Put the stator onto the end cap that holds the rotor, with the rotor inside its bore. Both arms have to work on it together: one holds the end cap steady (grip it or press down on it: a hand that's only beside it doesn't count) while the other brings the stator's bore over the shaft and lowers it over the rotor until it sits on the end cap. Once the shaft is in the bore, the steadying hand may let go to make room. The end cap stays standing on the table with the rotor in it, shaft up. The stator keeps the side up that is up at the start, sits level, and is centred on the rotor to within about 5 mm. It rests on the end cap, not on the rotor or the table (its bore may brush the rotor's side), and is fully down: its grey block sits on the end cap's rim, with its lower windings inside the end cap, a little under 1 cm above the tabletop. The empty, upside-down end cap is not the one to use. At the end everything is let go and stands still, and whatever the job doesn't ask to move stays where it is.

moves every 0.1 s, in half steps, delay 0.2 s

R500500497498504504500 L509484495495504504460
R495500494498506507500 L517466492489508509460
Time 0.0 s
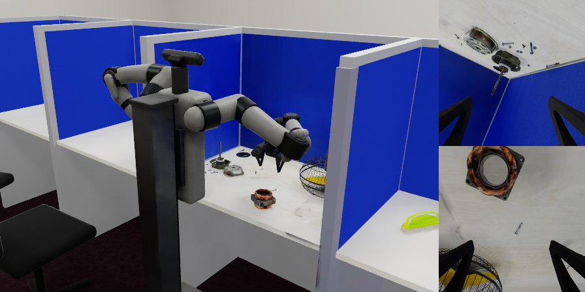C520 R548673652499600502426498567089e554615566 L468674699549564559413538531089e387583689

R494502489495510509500 L527440492487514510460
R496502488493512510500e510450500 L528432494487516510460
R496504488494512512500e510444503 L528432494489514509460
R504498489495512506500 L536422495496518508474
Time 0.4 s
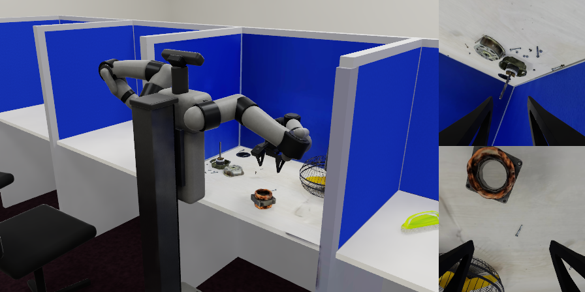C520 R546673651492600499430495571089e555613566 L472667695548574547413535534026e384575682

R507496492495512506500 L543414490500524507495
R494502489494512512500 L542412485502526509500
R495504491496508508500e503472500 L528438494504518505500
R495504491496510508500e503466500 L524442495512516506500
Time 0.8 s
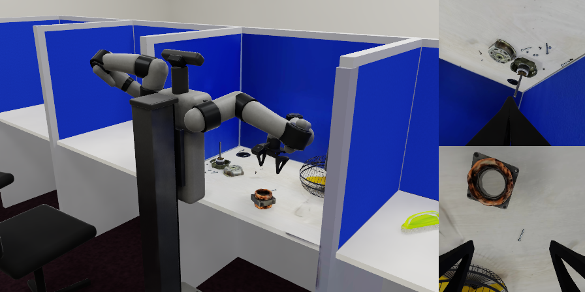C520 R547673649488599497435494576089e556607566 L478654692548580536416531544000e381566671

R501498489493514508500 L520444487514518512500
R505498491495514506500 L521442494516518511500
R496504488494514512500 L518450497521518511500
R493506485494516515500 L515452493527520515500
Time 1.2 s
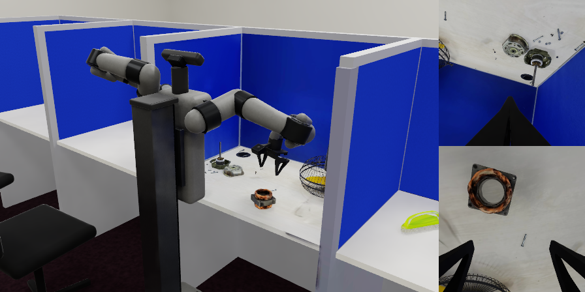C520 R547673648483598495441493580089e556603566 L483643690549579537421523556000e380563665

R497506482492520516500 L518450497533520517500
R494506482492520516500 L514456499535518519500
R494508482494520515500 L512464503536516520500
R494510482494520515500e498476497 L512468506534514522500
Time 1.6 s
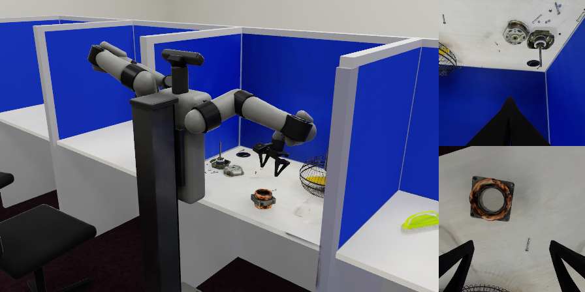C520 R546674645472596494452491587089e555600565 L486633689545576546428500570000e384557663

R497510482494522515500 L510476510533512523500
R500506487494522515500 L510482513531512524500
R503500490495520514500 L509490515530510525500
R500506487495520514500 L513490520531510527500
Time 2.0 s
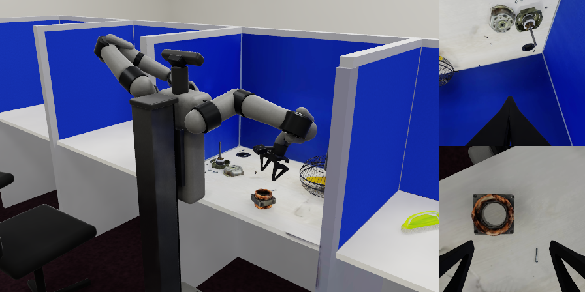C520 R545675642461592495465490593089e555597564 L489629689539571558437475574000e392549665

R496510485495522514500 L511496527528508529500
R496510485495522514500 L511500527526508530500
R495510484494522515500 L510508530523508533500
R498510484494522515500 L510512530521506534500
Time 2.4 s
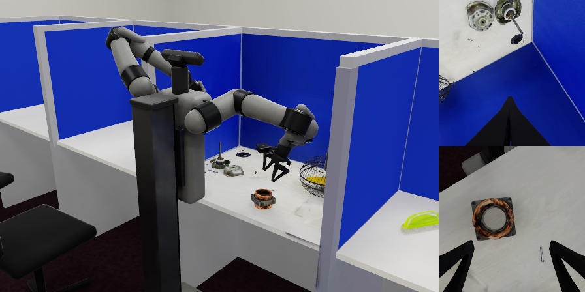C520 R545676641453588499478489597089e554595563 L492628694531565569450450570000e405543668

R498512484495522514500 L513516533520506535500
R498512484495522514500 L514520535520506535500
R496512485497522515500 L514528537516504538500
R497512487497522515500 L512534539515504539500
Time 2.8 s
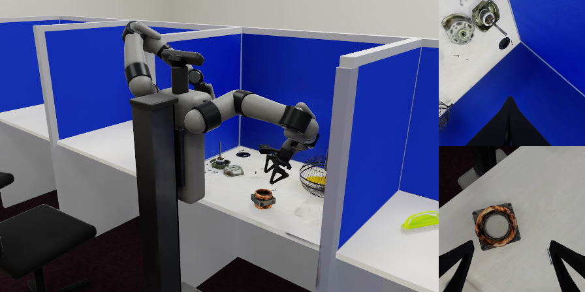C520 R545678638445583504492490599089e554593563 L495631700519562576467431564000e422540672

R496510485495522514500 L515542539512506539500
R496510485495522514500 L513550540508504540500
R497510487495520514500 L510560540505502536500
R500512487497518512500 L506566538503502533500
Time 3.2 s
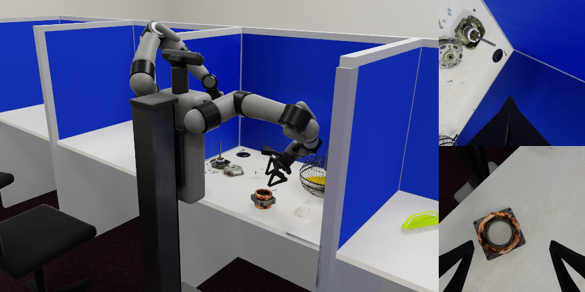C520 R544679637439579510505491599089e553592562 L498638707507560580486421560000e437541677

R497510490497516510500 L500558530501502527500
R497508490497514510500 L495560526500502523500
R495506491497514510500 L498564527500502520500
R497508490497516510500 L493574530500500523500
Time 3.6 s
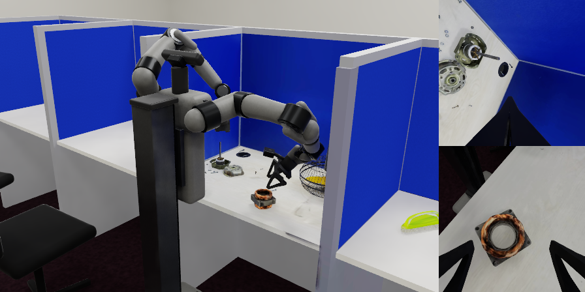C520 R544680635435575515515493599089e553592562 L500649713498560580501420560000e452549682

R495506491498510507500 L493548518499500516500
R498506491499510506500 L493548513500502510500e516546533
R497506492499512508500 L491558517500502510500e513556540
R497508490499514511500 L486578521497498512500
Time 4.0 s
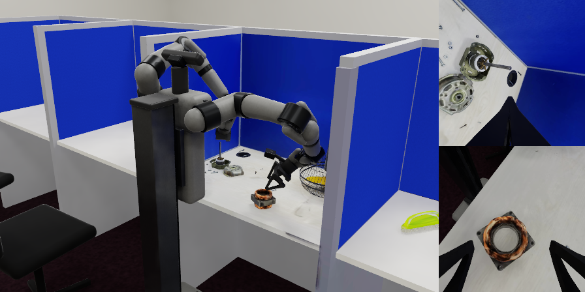C520 R544681634433572520523495597089e553592561 L500662717492560580511421560000e460559688

R497506492499510508500 L489548516499498508500
R497506492499510506500 L489548511
R497504492499512508500 L488560514499500506500
R496506488499514511500 L483574518498500507500e504570535
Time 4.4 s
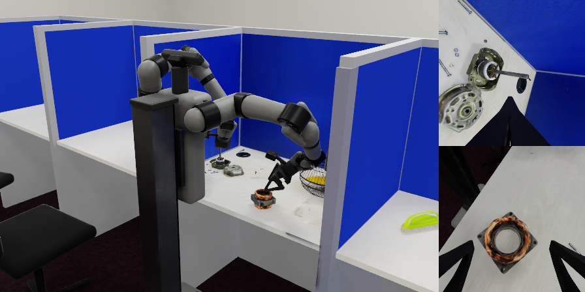C520 R544682634431569524529496596089e553592561 L499671719489561579514422562000e462568693

R497506490498510507500 L487552510e493554530
R497506492499510506500 L486542505
R498504494499510506500 L487538513
R497506492499510506500 L489536516
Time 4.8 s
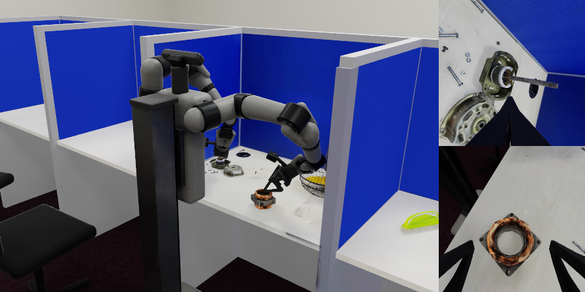C520 R544683633430565528536498593089e552592561 L497683721488562577516424563000e463577697

R497504492499508506500 L488536507501498502500
R498502494499506506500 L493526508e489534516
R498502494498506504500 L496520508e485530517
R498502494 L490516507
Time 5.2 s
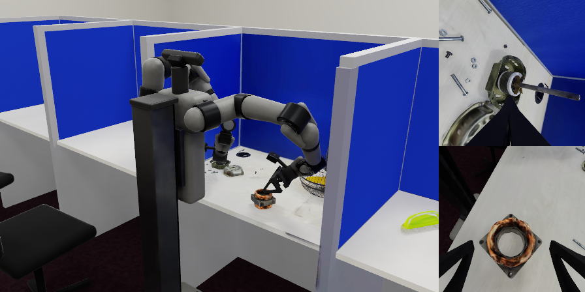C520 R544684632429564531539499592089e552592561 L496690721488562577515424563000e463582699

R496504495 L486514511
R498502497500504503500 L491508512501500502500
R498502497 L491510512
R499502496 L490510510
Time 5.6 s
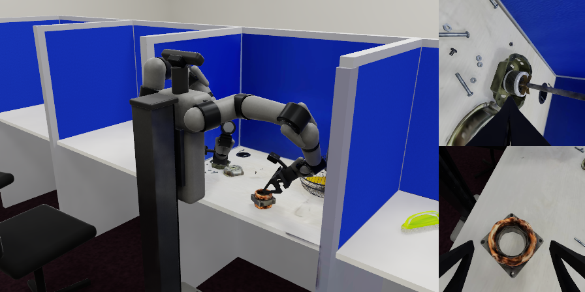C520 R543684632429563531540499592089e552592561 L496692722488562577515424563000e462586700

R498502497500504503500 L489512509e487518510
R498502497500506503500 L489510506e487518510
R498502497 L490506507
R498502494 L493500508
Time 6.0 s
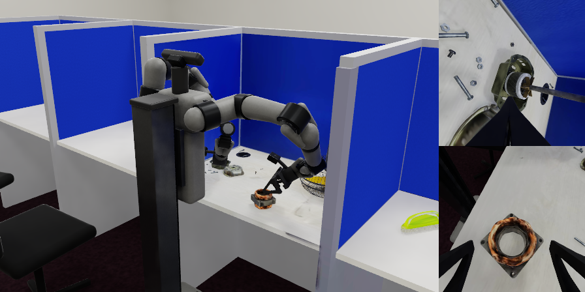C520 R543684632429563532541499591089e552592561 L495694722488563577515425564000e461587701

R498500497 L495498506
L496498508
L496498508
L496498508
L495498506
L495498506
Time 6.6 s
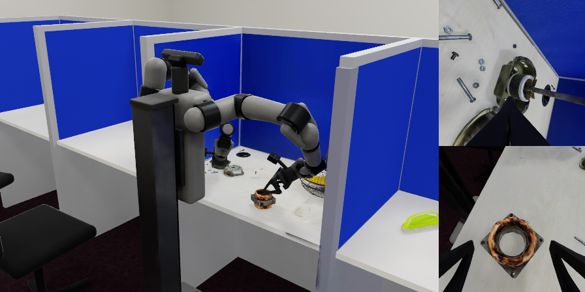C520 R543684631429563533542500591089e552592561 L495694722487563577515425564000e461588702

L496498505
L498498504
L498498504
L498498504
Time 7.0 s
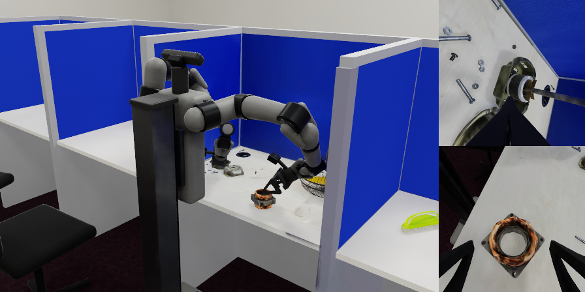C520 R543684631429562533543500590089e552591561 L495694722487562577516424564000e460588702

L498500504
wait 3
R492506503 L499502508
R486512508 L498504514
R483520511 L497510512
R483522511 L498514504
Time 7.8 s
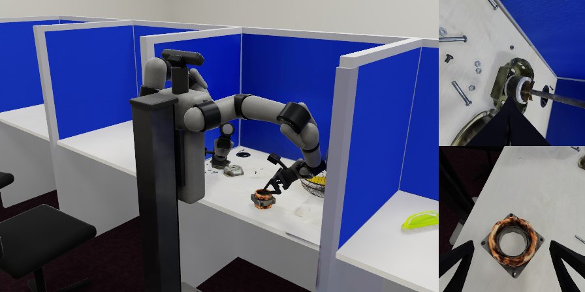C520 R543685631430563534544500590089e552592561 L495694725487561578516423562000e460589702

R487518510 L499516498
R492514509 L500514497
R495512506 L500512497
R496512505 L501512494
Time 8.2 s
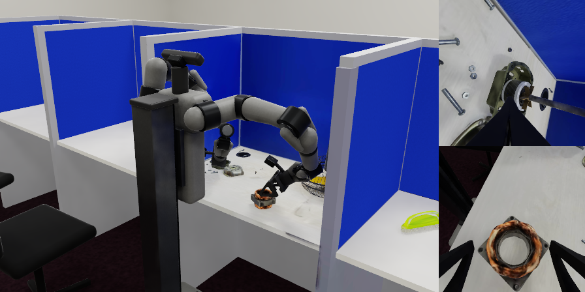C520 R540689633429562534543500590089e552595560 L494696727487561578515423562000e460590702

R498512507 L502512493
R499512506 L502512493
R499512506 L502512493e495514504
R502508503 L502508493e495510504
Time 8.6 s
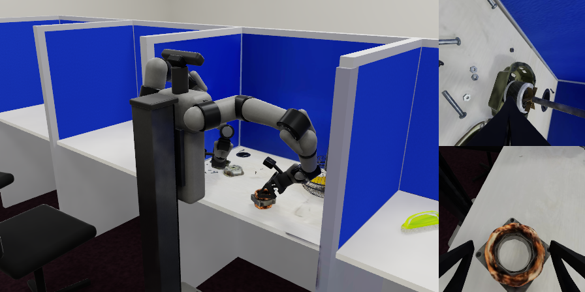C520 R539690633428561534543501590089e552597560 L494697726487561578516423562000e460592702

R505506504 L498506494
R507504502
R508504501
R507504502
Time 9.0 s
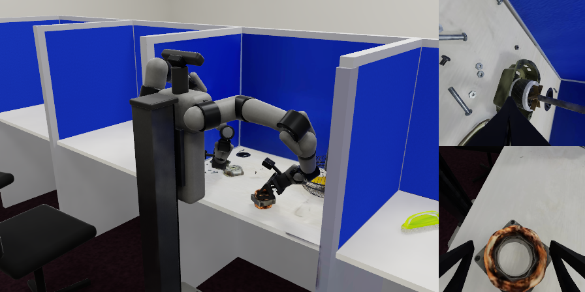C520 R538691634429561534543501590089e552598560 L494698726487562577515424563000e460593702

R507504502
R507504502
R508504501
R507504502
R507502502
R505502504
R507502502
R507502502
R506502501
R504502502
R504502502
R504502502
R504502502
R504502502
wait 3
R502500499500500500460 L502502499
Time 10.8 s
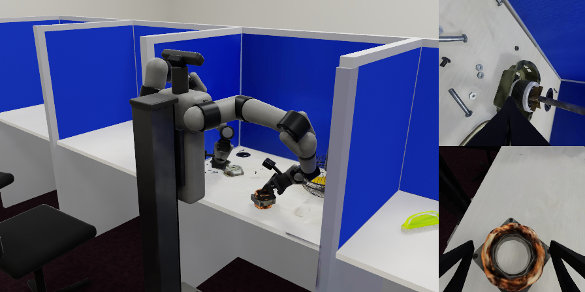C520 R539691634429562534543500590089e553598560 L494698726487562577515424563000e460593702

R500500500500498500460 L502506496
R500500500500498500460 L502506493
R500500500500500500460 L502506493
R500500500500500500460 L502506493
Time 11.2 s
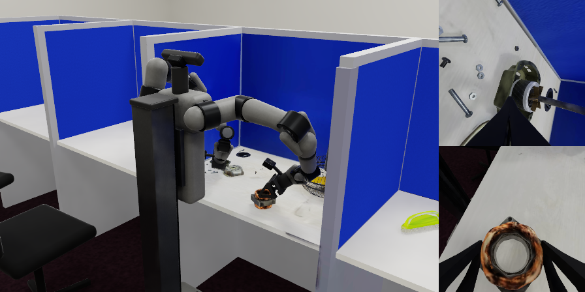C520 R539691634429562533543500590068e553598561 L494698726487561578516424563000e460593703

R499500498500500500460 L502506493
L502506493
L502506493
L501506494
L502506493
L502506493
R505478506 L502506493
R511458511 L502506493
R530440542500498500490 L502506493
R538426579504494502490 L502506493
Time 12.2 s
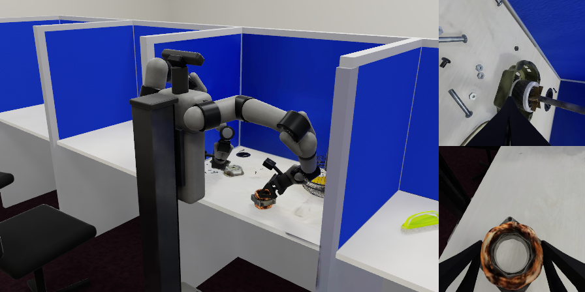C520 R540690633430563533544502590068e553598561 L494698726487561578516424563000e460593703

R530432598508494501490 L502506493
R517446591508496501490 L501506494
R509460577 L501506494
R504456580505496504490 L502506493
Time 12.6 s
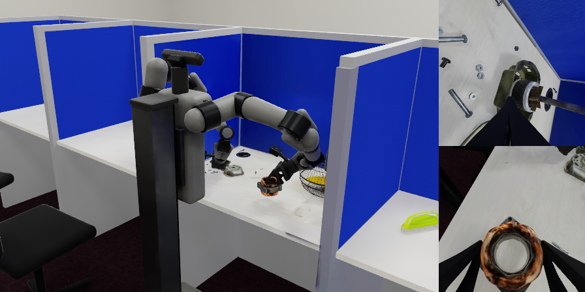C520 R547680648429563530541503591068e554601563 L494698726487561578516424563000e460593702

R503450586507496502490 L501506494
R503450586507496500490 L502506493
R498452582506496501490 L501506494
R495452582506494501490 L501506494
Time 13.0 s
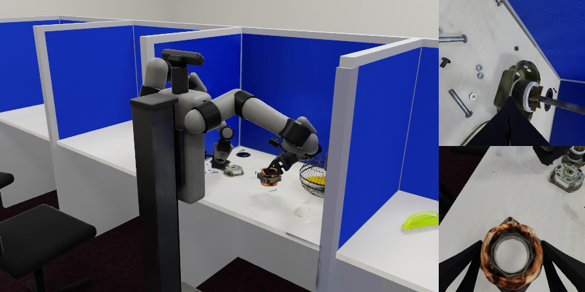C520 R547676660428563530541503591068e555607568 L494698726487561578516424563000e460593702

R492450582506494501490 L502506493
R488450583507494500490 L501506494
R487448581507496500490 L501506494
R484448581506494501490 L502506493
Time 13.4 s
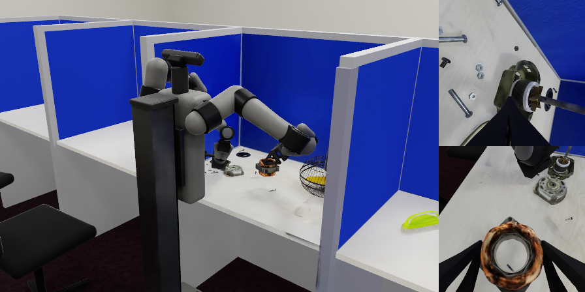C520 R546670676427562529539503592068e557615577 L494698726487561578516424563000e460593702

R478450580506494501490 L502506493
R471452578506494501490 L502506493
R469452574504494502490 L502506493
R479460549504494502490 L502506493
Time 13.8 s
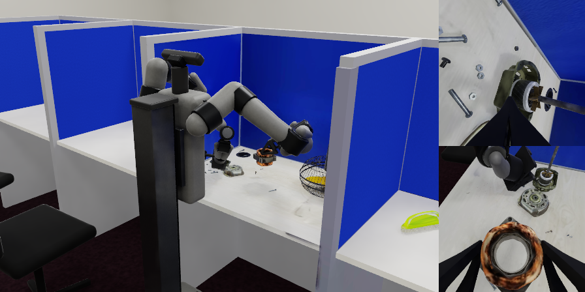C520 R544665688427562529538502592068e557619585 L494698726487561578516424563000e460593702

R477460548506494501490 L502506493
R471462555503494500490 L502506493
R461452570504494502490 L502506493
R452444572506492501490e500484566 L501506494
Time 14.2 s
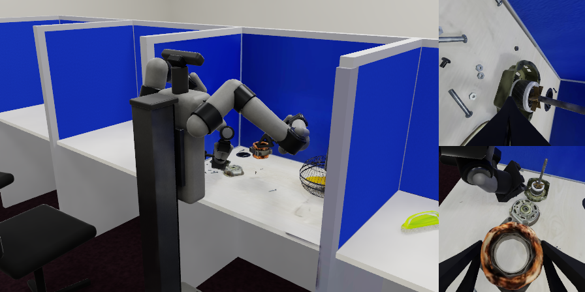C520 R540661699427562527538503593068e557620596 L494698726487561578516424563000e460593702

R452444569506492501490e499480564 L502506493
R454446568506494501490 L501506494
R452448565506494501490 L502506493
R446450561506494501490 L502506493
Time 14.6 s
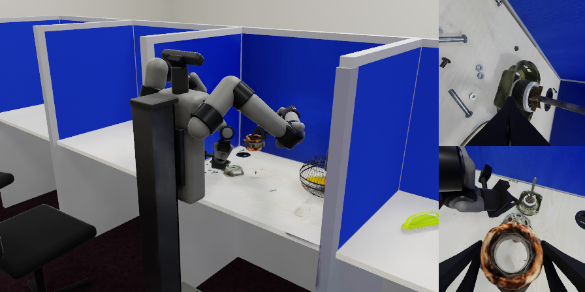C520 R532655711426562526535503594068e556619607 L494698726487561578516424563000e460593702

R444448561506494501490 L502506493
R441448558506494501490 L502506493
R437448553506494501490 L502506493
R433448551506494501490 L501506494
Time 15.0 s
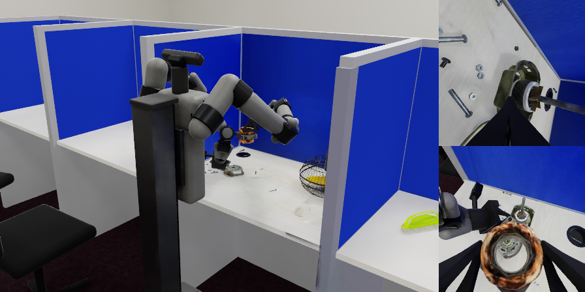C520 R524650720425561525534503594068e553618616 L494698726487561578516424563000e460593702

R431450548504494499490e482474552 L502506493
R431448545504494499490e481472550 L502506493
R432446540506494501490 L501506494
R451456528505494504490 L502506493
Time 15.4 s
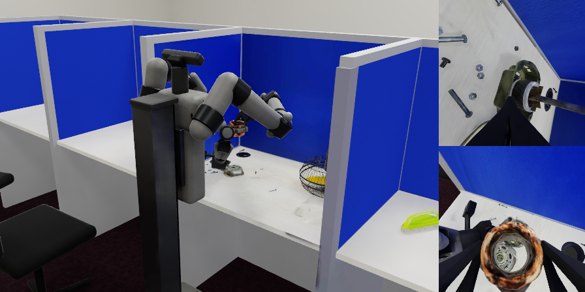C520 R513645729425562523532503595068e550616625 L494698726487561578516424563000e460593702

R455464520504494502490 L502506493
R457470516 L501506494
R455468517 L502506493
R457464516506494501490 L502506493
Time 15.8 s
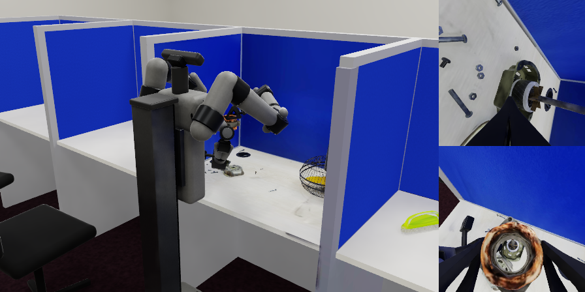C520 R506641733425562523531503595068e548614631 L494698726487561578516424563000e460593702

R465466514506496501490 L502506493
R472474509 L501506494
R475478507 L502506493
R476476505 L502506493
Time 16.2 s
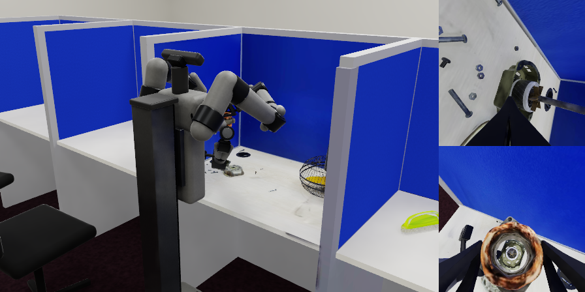C520 R500638735424561523531502595068e546613634 L494698726487561578516424563000e460593702

R476472505504494502490 L501506494
R476472505503494500490 L502506493
R478474504 L502506493
R478476504 L502506493
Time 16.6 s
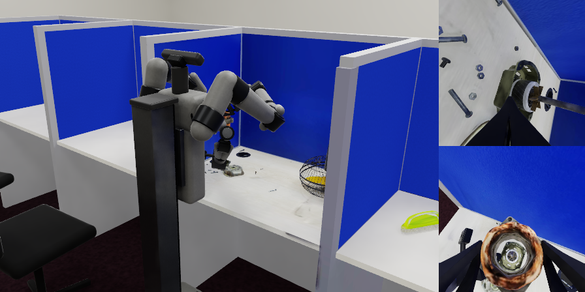C520 R499637736424561523530502595068e545613635 L494698726487561578516424563000e460593702

R480478503 L502506493
R484482502 L502506493
R488482501 L501506494
R488482501 L502506493
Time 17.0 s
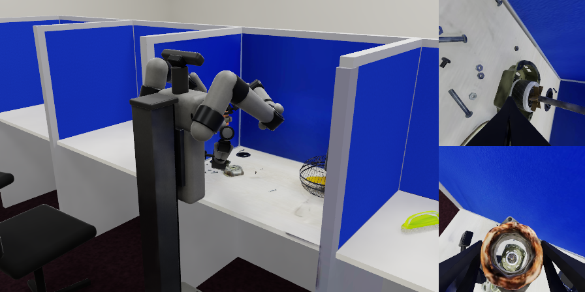C520 R497637737424561522530502595068e545612636 L494698726487561578516424563000e460593702

R488480501 L502506493
R487480500 L502506493
R490484500 L502506493
R493490498 L501506494
R494492499 L501506494
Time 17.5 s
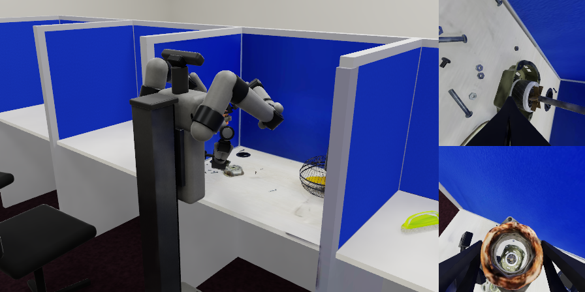C520 R497636737424562522530502596068e544612636 L494698726487561578516424563000e460593702

R493490498 L502506493
R496520495 L501506494
R497550492 L501506494
R501574489 L501506494
R505558491 L502506493
R506554498 L502506493
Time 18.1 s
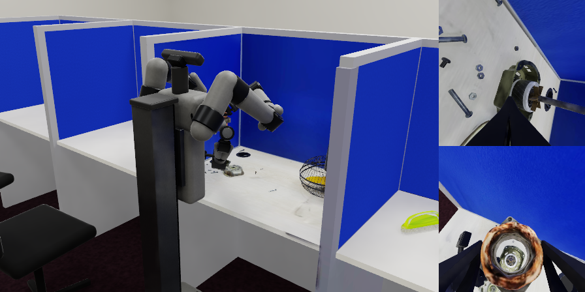C520 R495645735424561521528502596068e544616635 L494698726487561578516424563000e460593702

R505554504 L502506493
R496570501 L502506493
R492550496 L502506493
R492548499 L502506493
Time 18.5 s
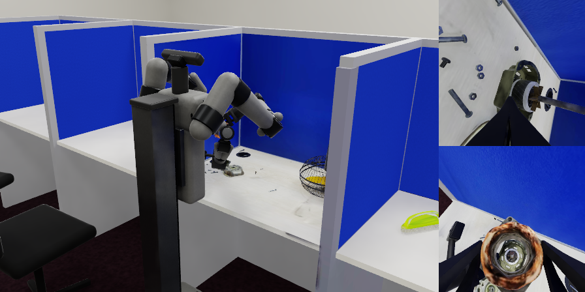C520 R497655736424562522529501596068e543620634 L494698726487561578516424563000e460593702

R494546505506498501490 L502506493
R494566505 L502506493
R493550498 L502506493
R492524499 L500494500
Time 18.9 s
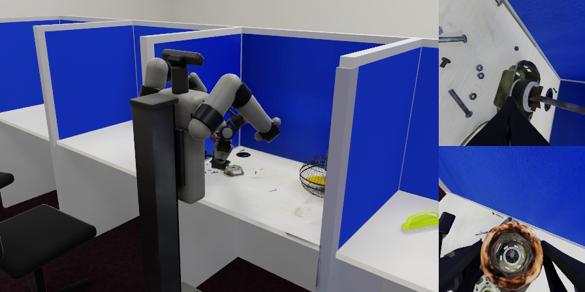C520 R497669735425562522529502596068e541625633 L494698726487561578516424563000e460593703

R490500503 L499480506
R492502506 L501472504
R495510504 L502472496
R495516504 L509480473
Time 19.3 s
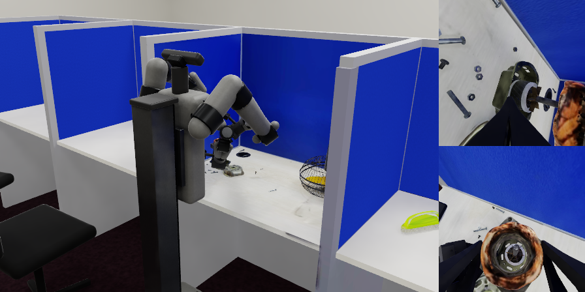C520 R497672735424562521528502596068e540627633 L493696726487561578516424563000e459592703

R494514502 L512484460
R492508503 L518486461
R491504505 L522488466
R492500503 L518490481
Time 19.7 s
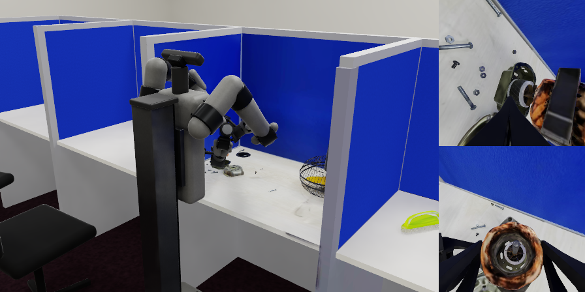C520 R497676735424562521529502596068e539628634 L493694720485562577517425564000e460590702

R492498503 L515490483
R494498505 L513490485
R495500504 L515490481
R492500503 L517492482e519484488
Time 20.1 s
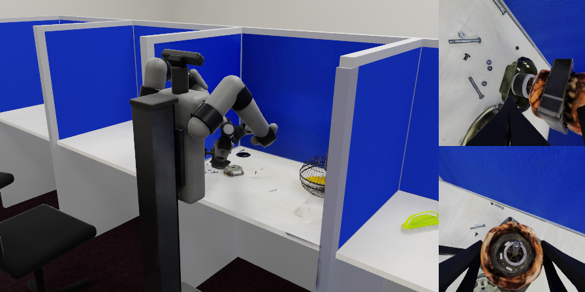C520 R497677735424562521529502596068e538629634 L494693717485562577517425563000e461589701

R494498505 L516492485e519484485
R495498504 L513492487
R495496504 L509494488
R494496505 L506494488
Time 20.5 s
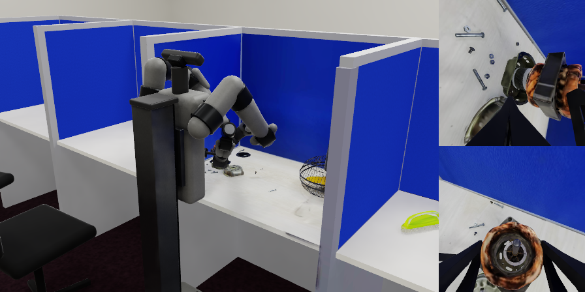C520 R497679735424562521529502596068e538629634 L496692715486561578516424563000e463588700

R495496504 L509496488
R494494505 L508498491
R494492505 L506496495
R495492504 L506496498
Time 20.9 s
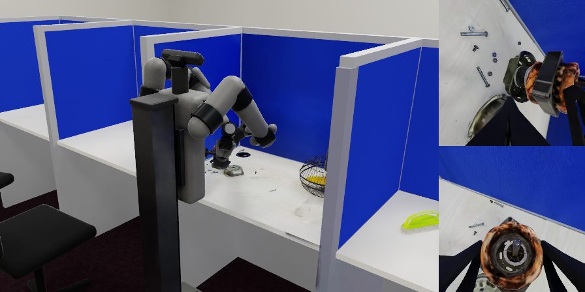C520 R497679735424562521528502596068e538629634 L496692714486562577516424564000e463587700

R495492504 L506496498
R494490505 L506498498
R494490505 L506498498
R495490504 L506496498
R495492504 L506496498
R495490504 L506498498
R495490504 L506498498
R494490505 L506498498
R495490504 L506498498
R495492504 L506496498
R495490504 L506496498
R495490504 L503498498
R495490504 L503498498
R495490504 L503498498
R495490504 L503500498
R495492504 L503498498
R495492504 L503498498
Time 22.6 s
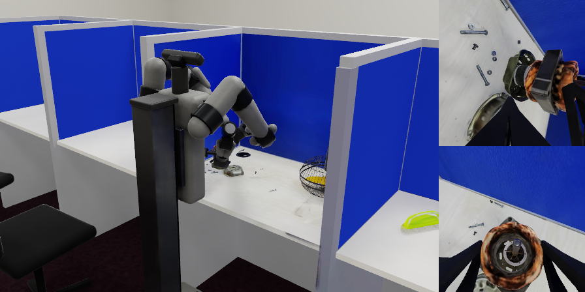C520 R497679735424562521528502596068e538630634 L496691714486562577516424563000e464587700

R497494502 L503500498
R497494502 L503500498
R497494502 L503498498
R497494502 L503498498
R497494502 L503500498
R498496501 L503498498
R498496501 L503498498
L503500498
L503500498
L503498498
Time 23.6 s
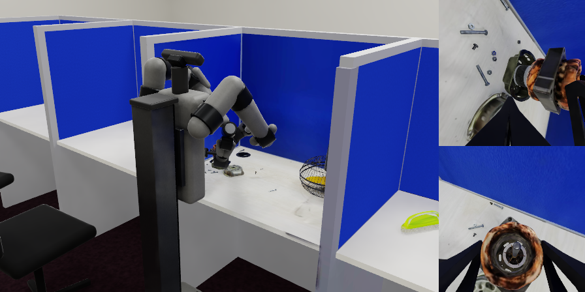C520 R496678735424561521528501596068e538630634 L496691714486562577516424563000e464587700

L503498498
R501504502 L503500498
R501508504 L503498498
R504508505 L503498498
R504514502 L503500498
R504514499 L503498498
R503516498 L503498498
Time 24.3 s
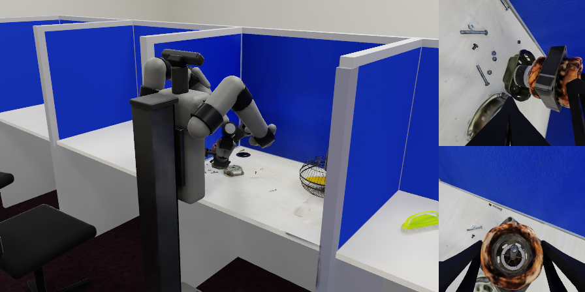C520 R496679736423560522528500596068e537630635 L496691714486562577516424563000e464587700

R503514498 L503498498
R503514498 L503500498
R502514499 L503500498
R503514500 L503500498
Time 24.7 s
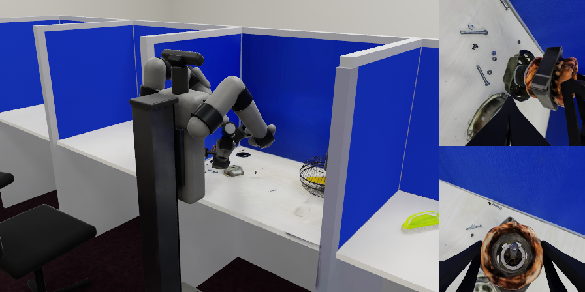C520 R496680736423560522528501596068e537630635 L496691714486562577516424563000e464587700

R503514500 L503500498
R504512499 L503500498
R503514498
R504516499
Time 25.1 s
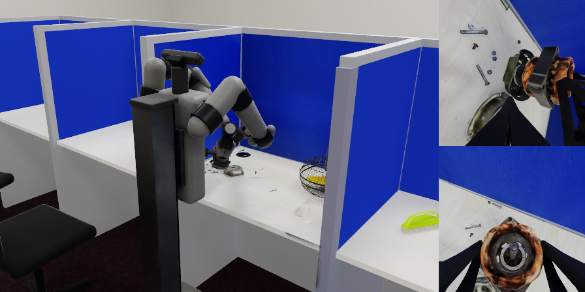C520 R496681736423560522528501596068e536631635 L496691714487562577516424563000e464587700

R504518499
R503516500
R503514500
R503516500
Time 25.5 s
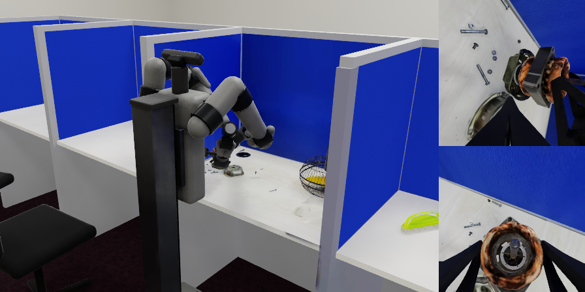C520 R496683736423561522528501596068e536631635 L496691714487562577516424563000e464587700

R504516499
R503516498
R502516499
R503516500
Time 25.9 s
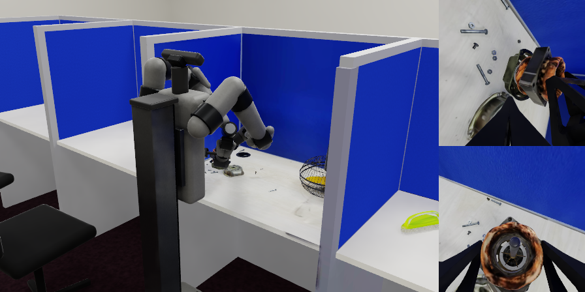C520 R496685735423561522528501596068e535632636 L496691714487562577516424563000e464587700

R503518500
R502516499
R502516499
R502516499
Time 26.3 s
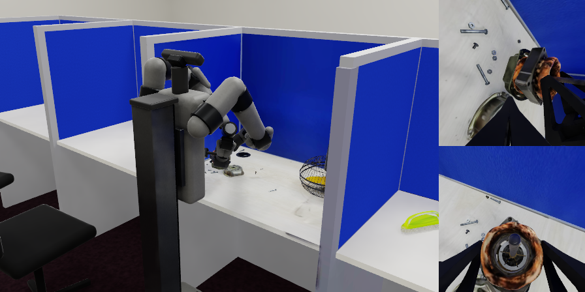C520 R496687736423561522528501596068e534632636 L496691714487562577516424563000e464587700

R502514499
R503516498
R502516499
R504514499
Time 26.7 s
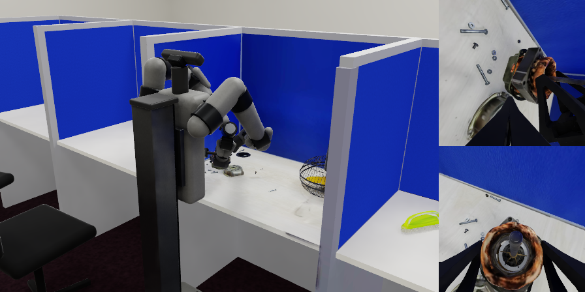C520 R496688736423560522528501596068e534633636 L496691714487562577516424563000e464587700

R502510499
R502506499
R502506499
R502506499
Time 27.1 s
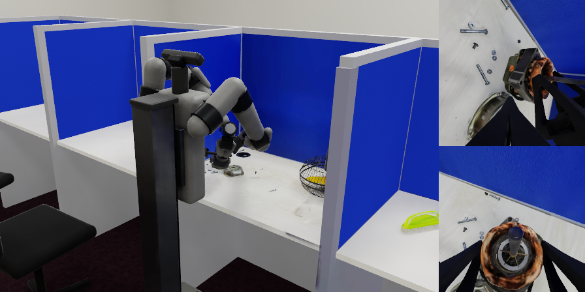C520 R496690736424561522528501596068e533633637 L496691714487562577516424563000e464587700

R502506499
R502506499
R503508498
R502506499
R503506498
R503506498
R503504498498500501517
R503502498498500501517
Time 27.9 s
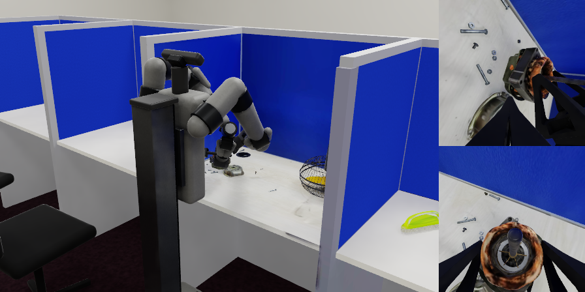C520 R496690736423561522528501596068e533633637 L496691714487562577516424563000e464587700

R514490492497500500516
R525490483
R550482474495500496500
R570480466492502496500
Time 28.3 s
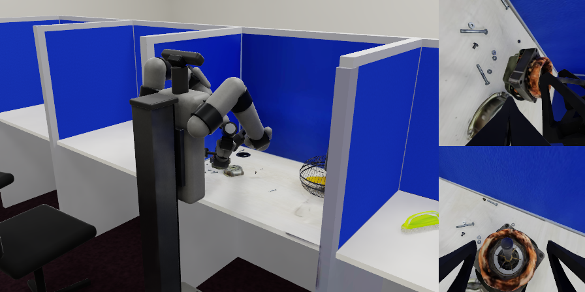C520 R497683737422558523527498596083e536631636 L496691714487562577516424563000e464587700

R576478467492502496500
R568478470492502496500
R548488473493502498500
R539496478493502498500
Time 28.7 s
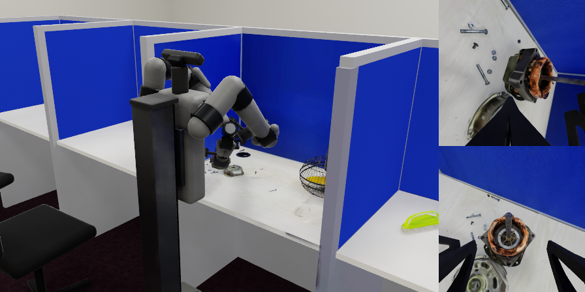C520 R508675734423559523527498596083e541628632 L497691714487562577516424563000e464587700

R527510482492502499500
R516516485492502499500
R509520485492500499500
R509522485492500499500
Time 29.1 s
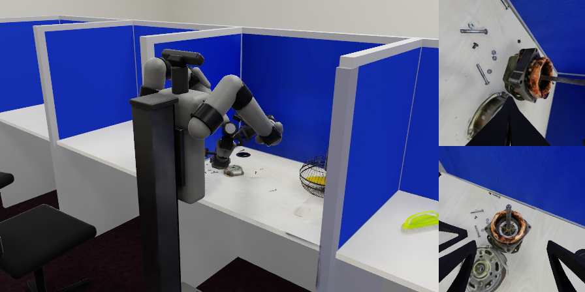C520 R511673733423559524528498596083e543627631 L497691714487562577516424563000e464587700

R507520487493502498500
R510520487493502498500
R510522487493502498500
R507522487493502498500
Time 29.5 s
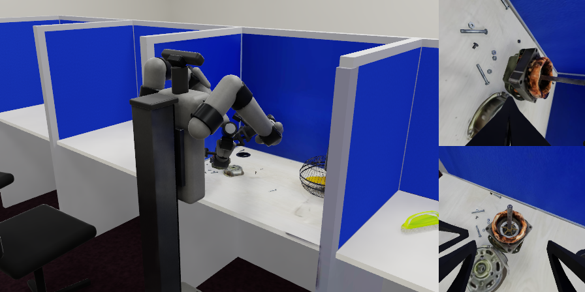C520 R511672733423559523527498596083e543627631 L497691714487562577516424563000e464587700

R507522487493502498500
R510520487493502498500
R510522487493502498500
R510522487493502498500
R510522487493502498500
R510522487493502498500
R510522487493502498500
R507518490494502499500
R502512493
R499508496
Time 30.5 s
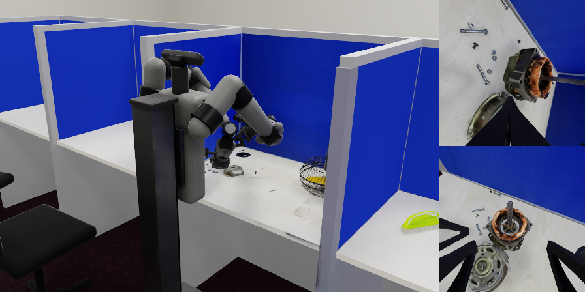C520 R512673732423560523528499596083e543627630 L497691714487562577516424563000e464587700

R499508496
R499508496
R499506496
R499506496
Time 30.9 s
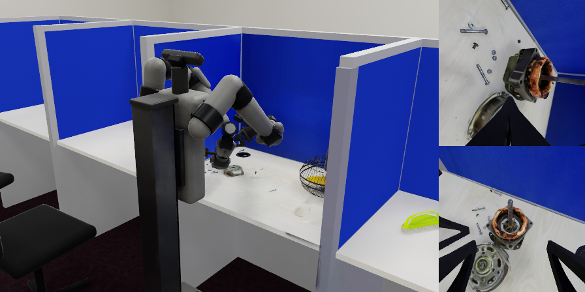C520 R512673732423560523528499596083e543627630 L497691714487562577516424563000e464587700

R499506496
R499508496
R499508496
R501508494
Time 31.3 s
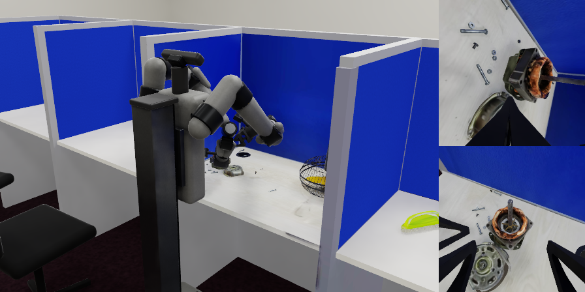C520 R512673732423560523528499596083e543627630 L497691714487562577516424563000e464587700

R499508496
R501508494
R499508496
R499508496
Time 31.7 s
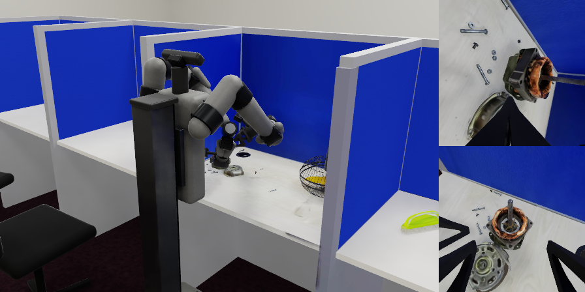C520 R513673732424560523528499596083e543627630 L497691714487562577516424563000e464587700

R499508496
R499508496
R499508496
R499506496
R499506496
done
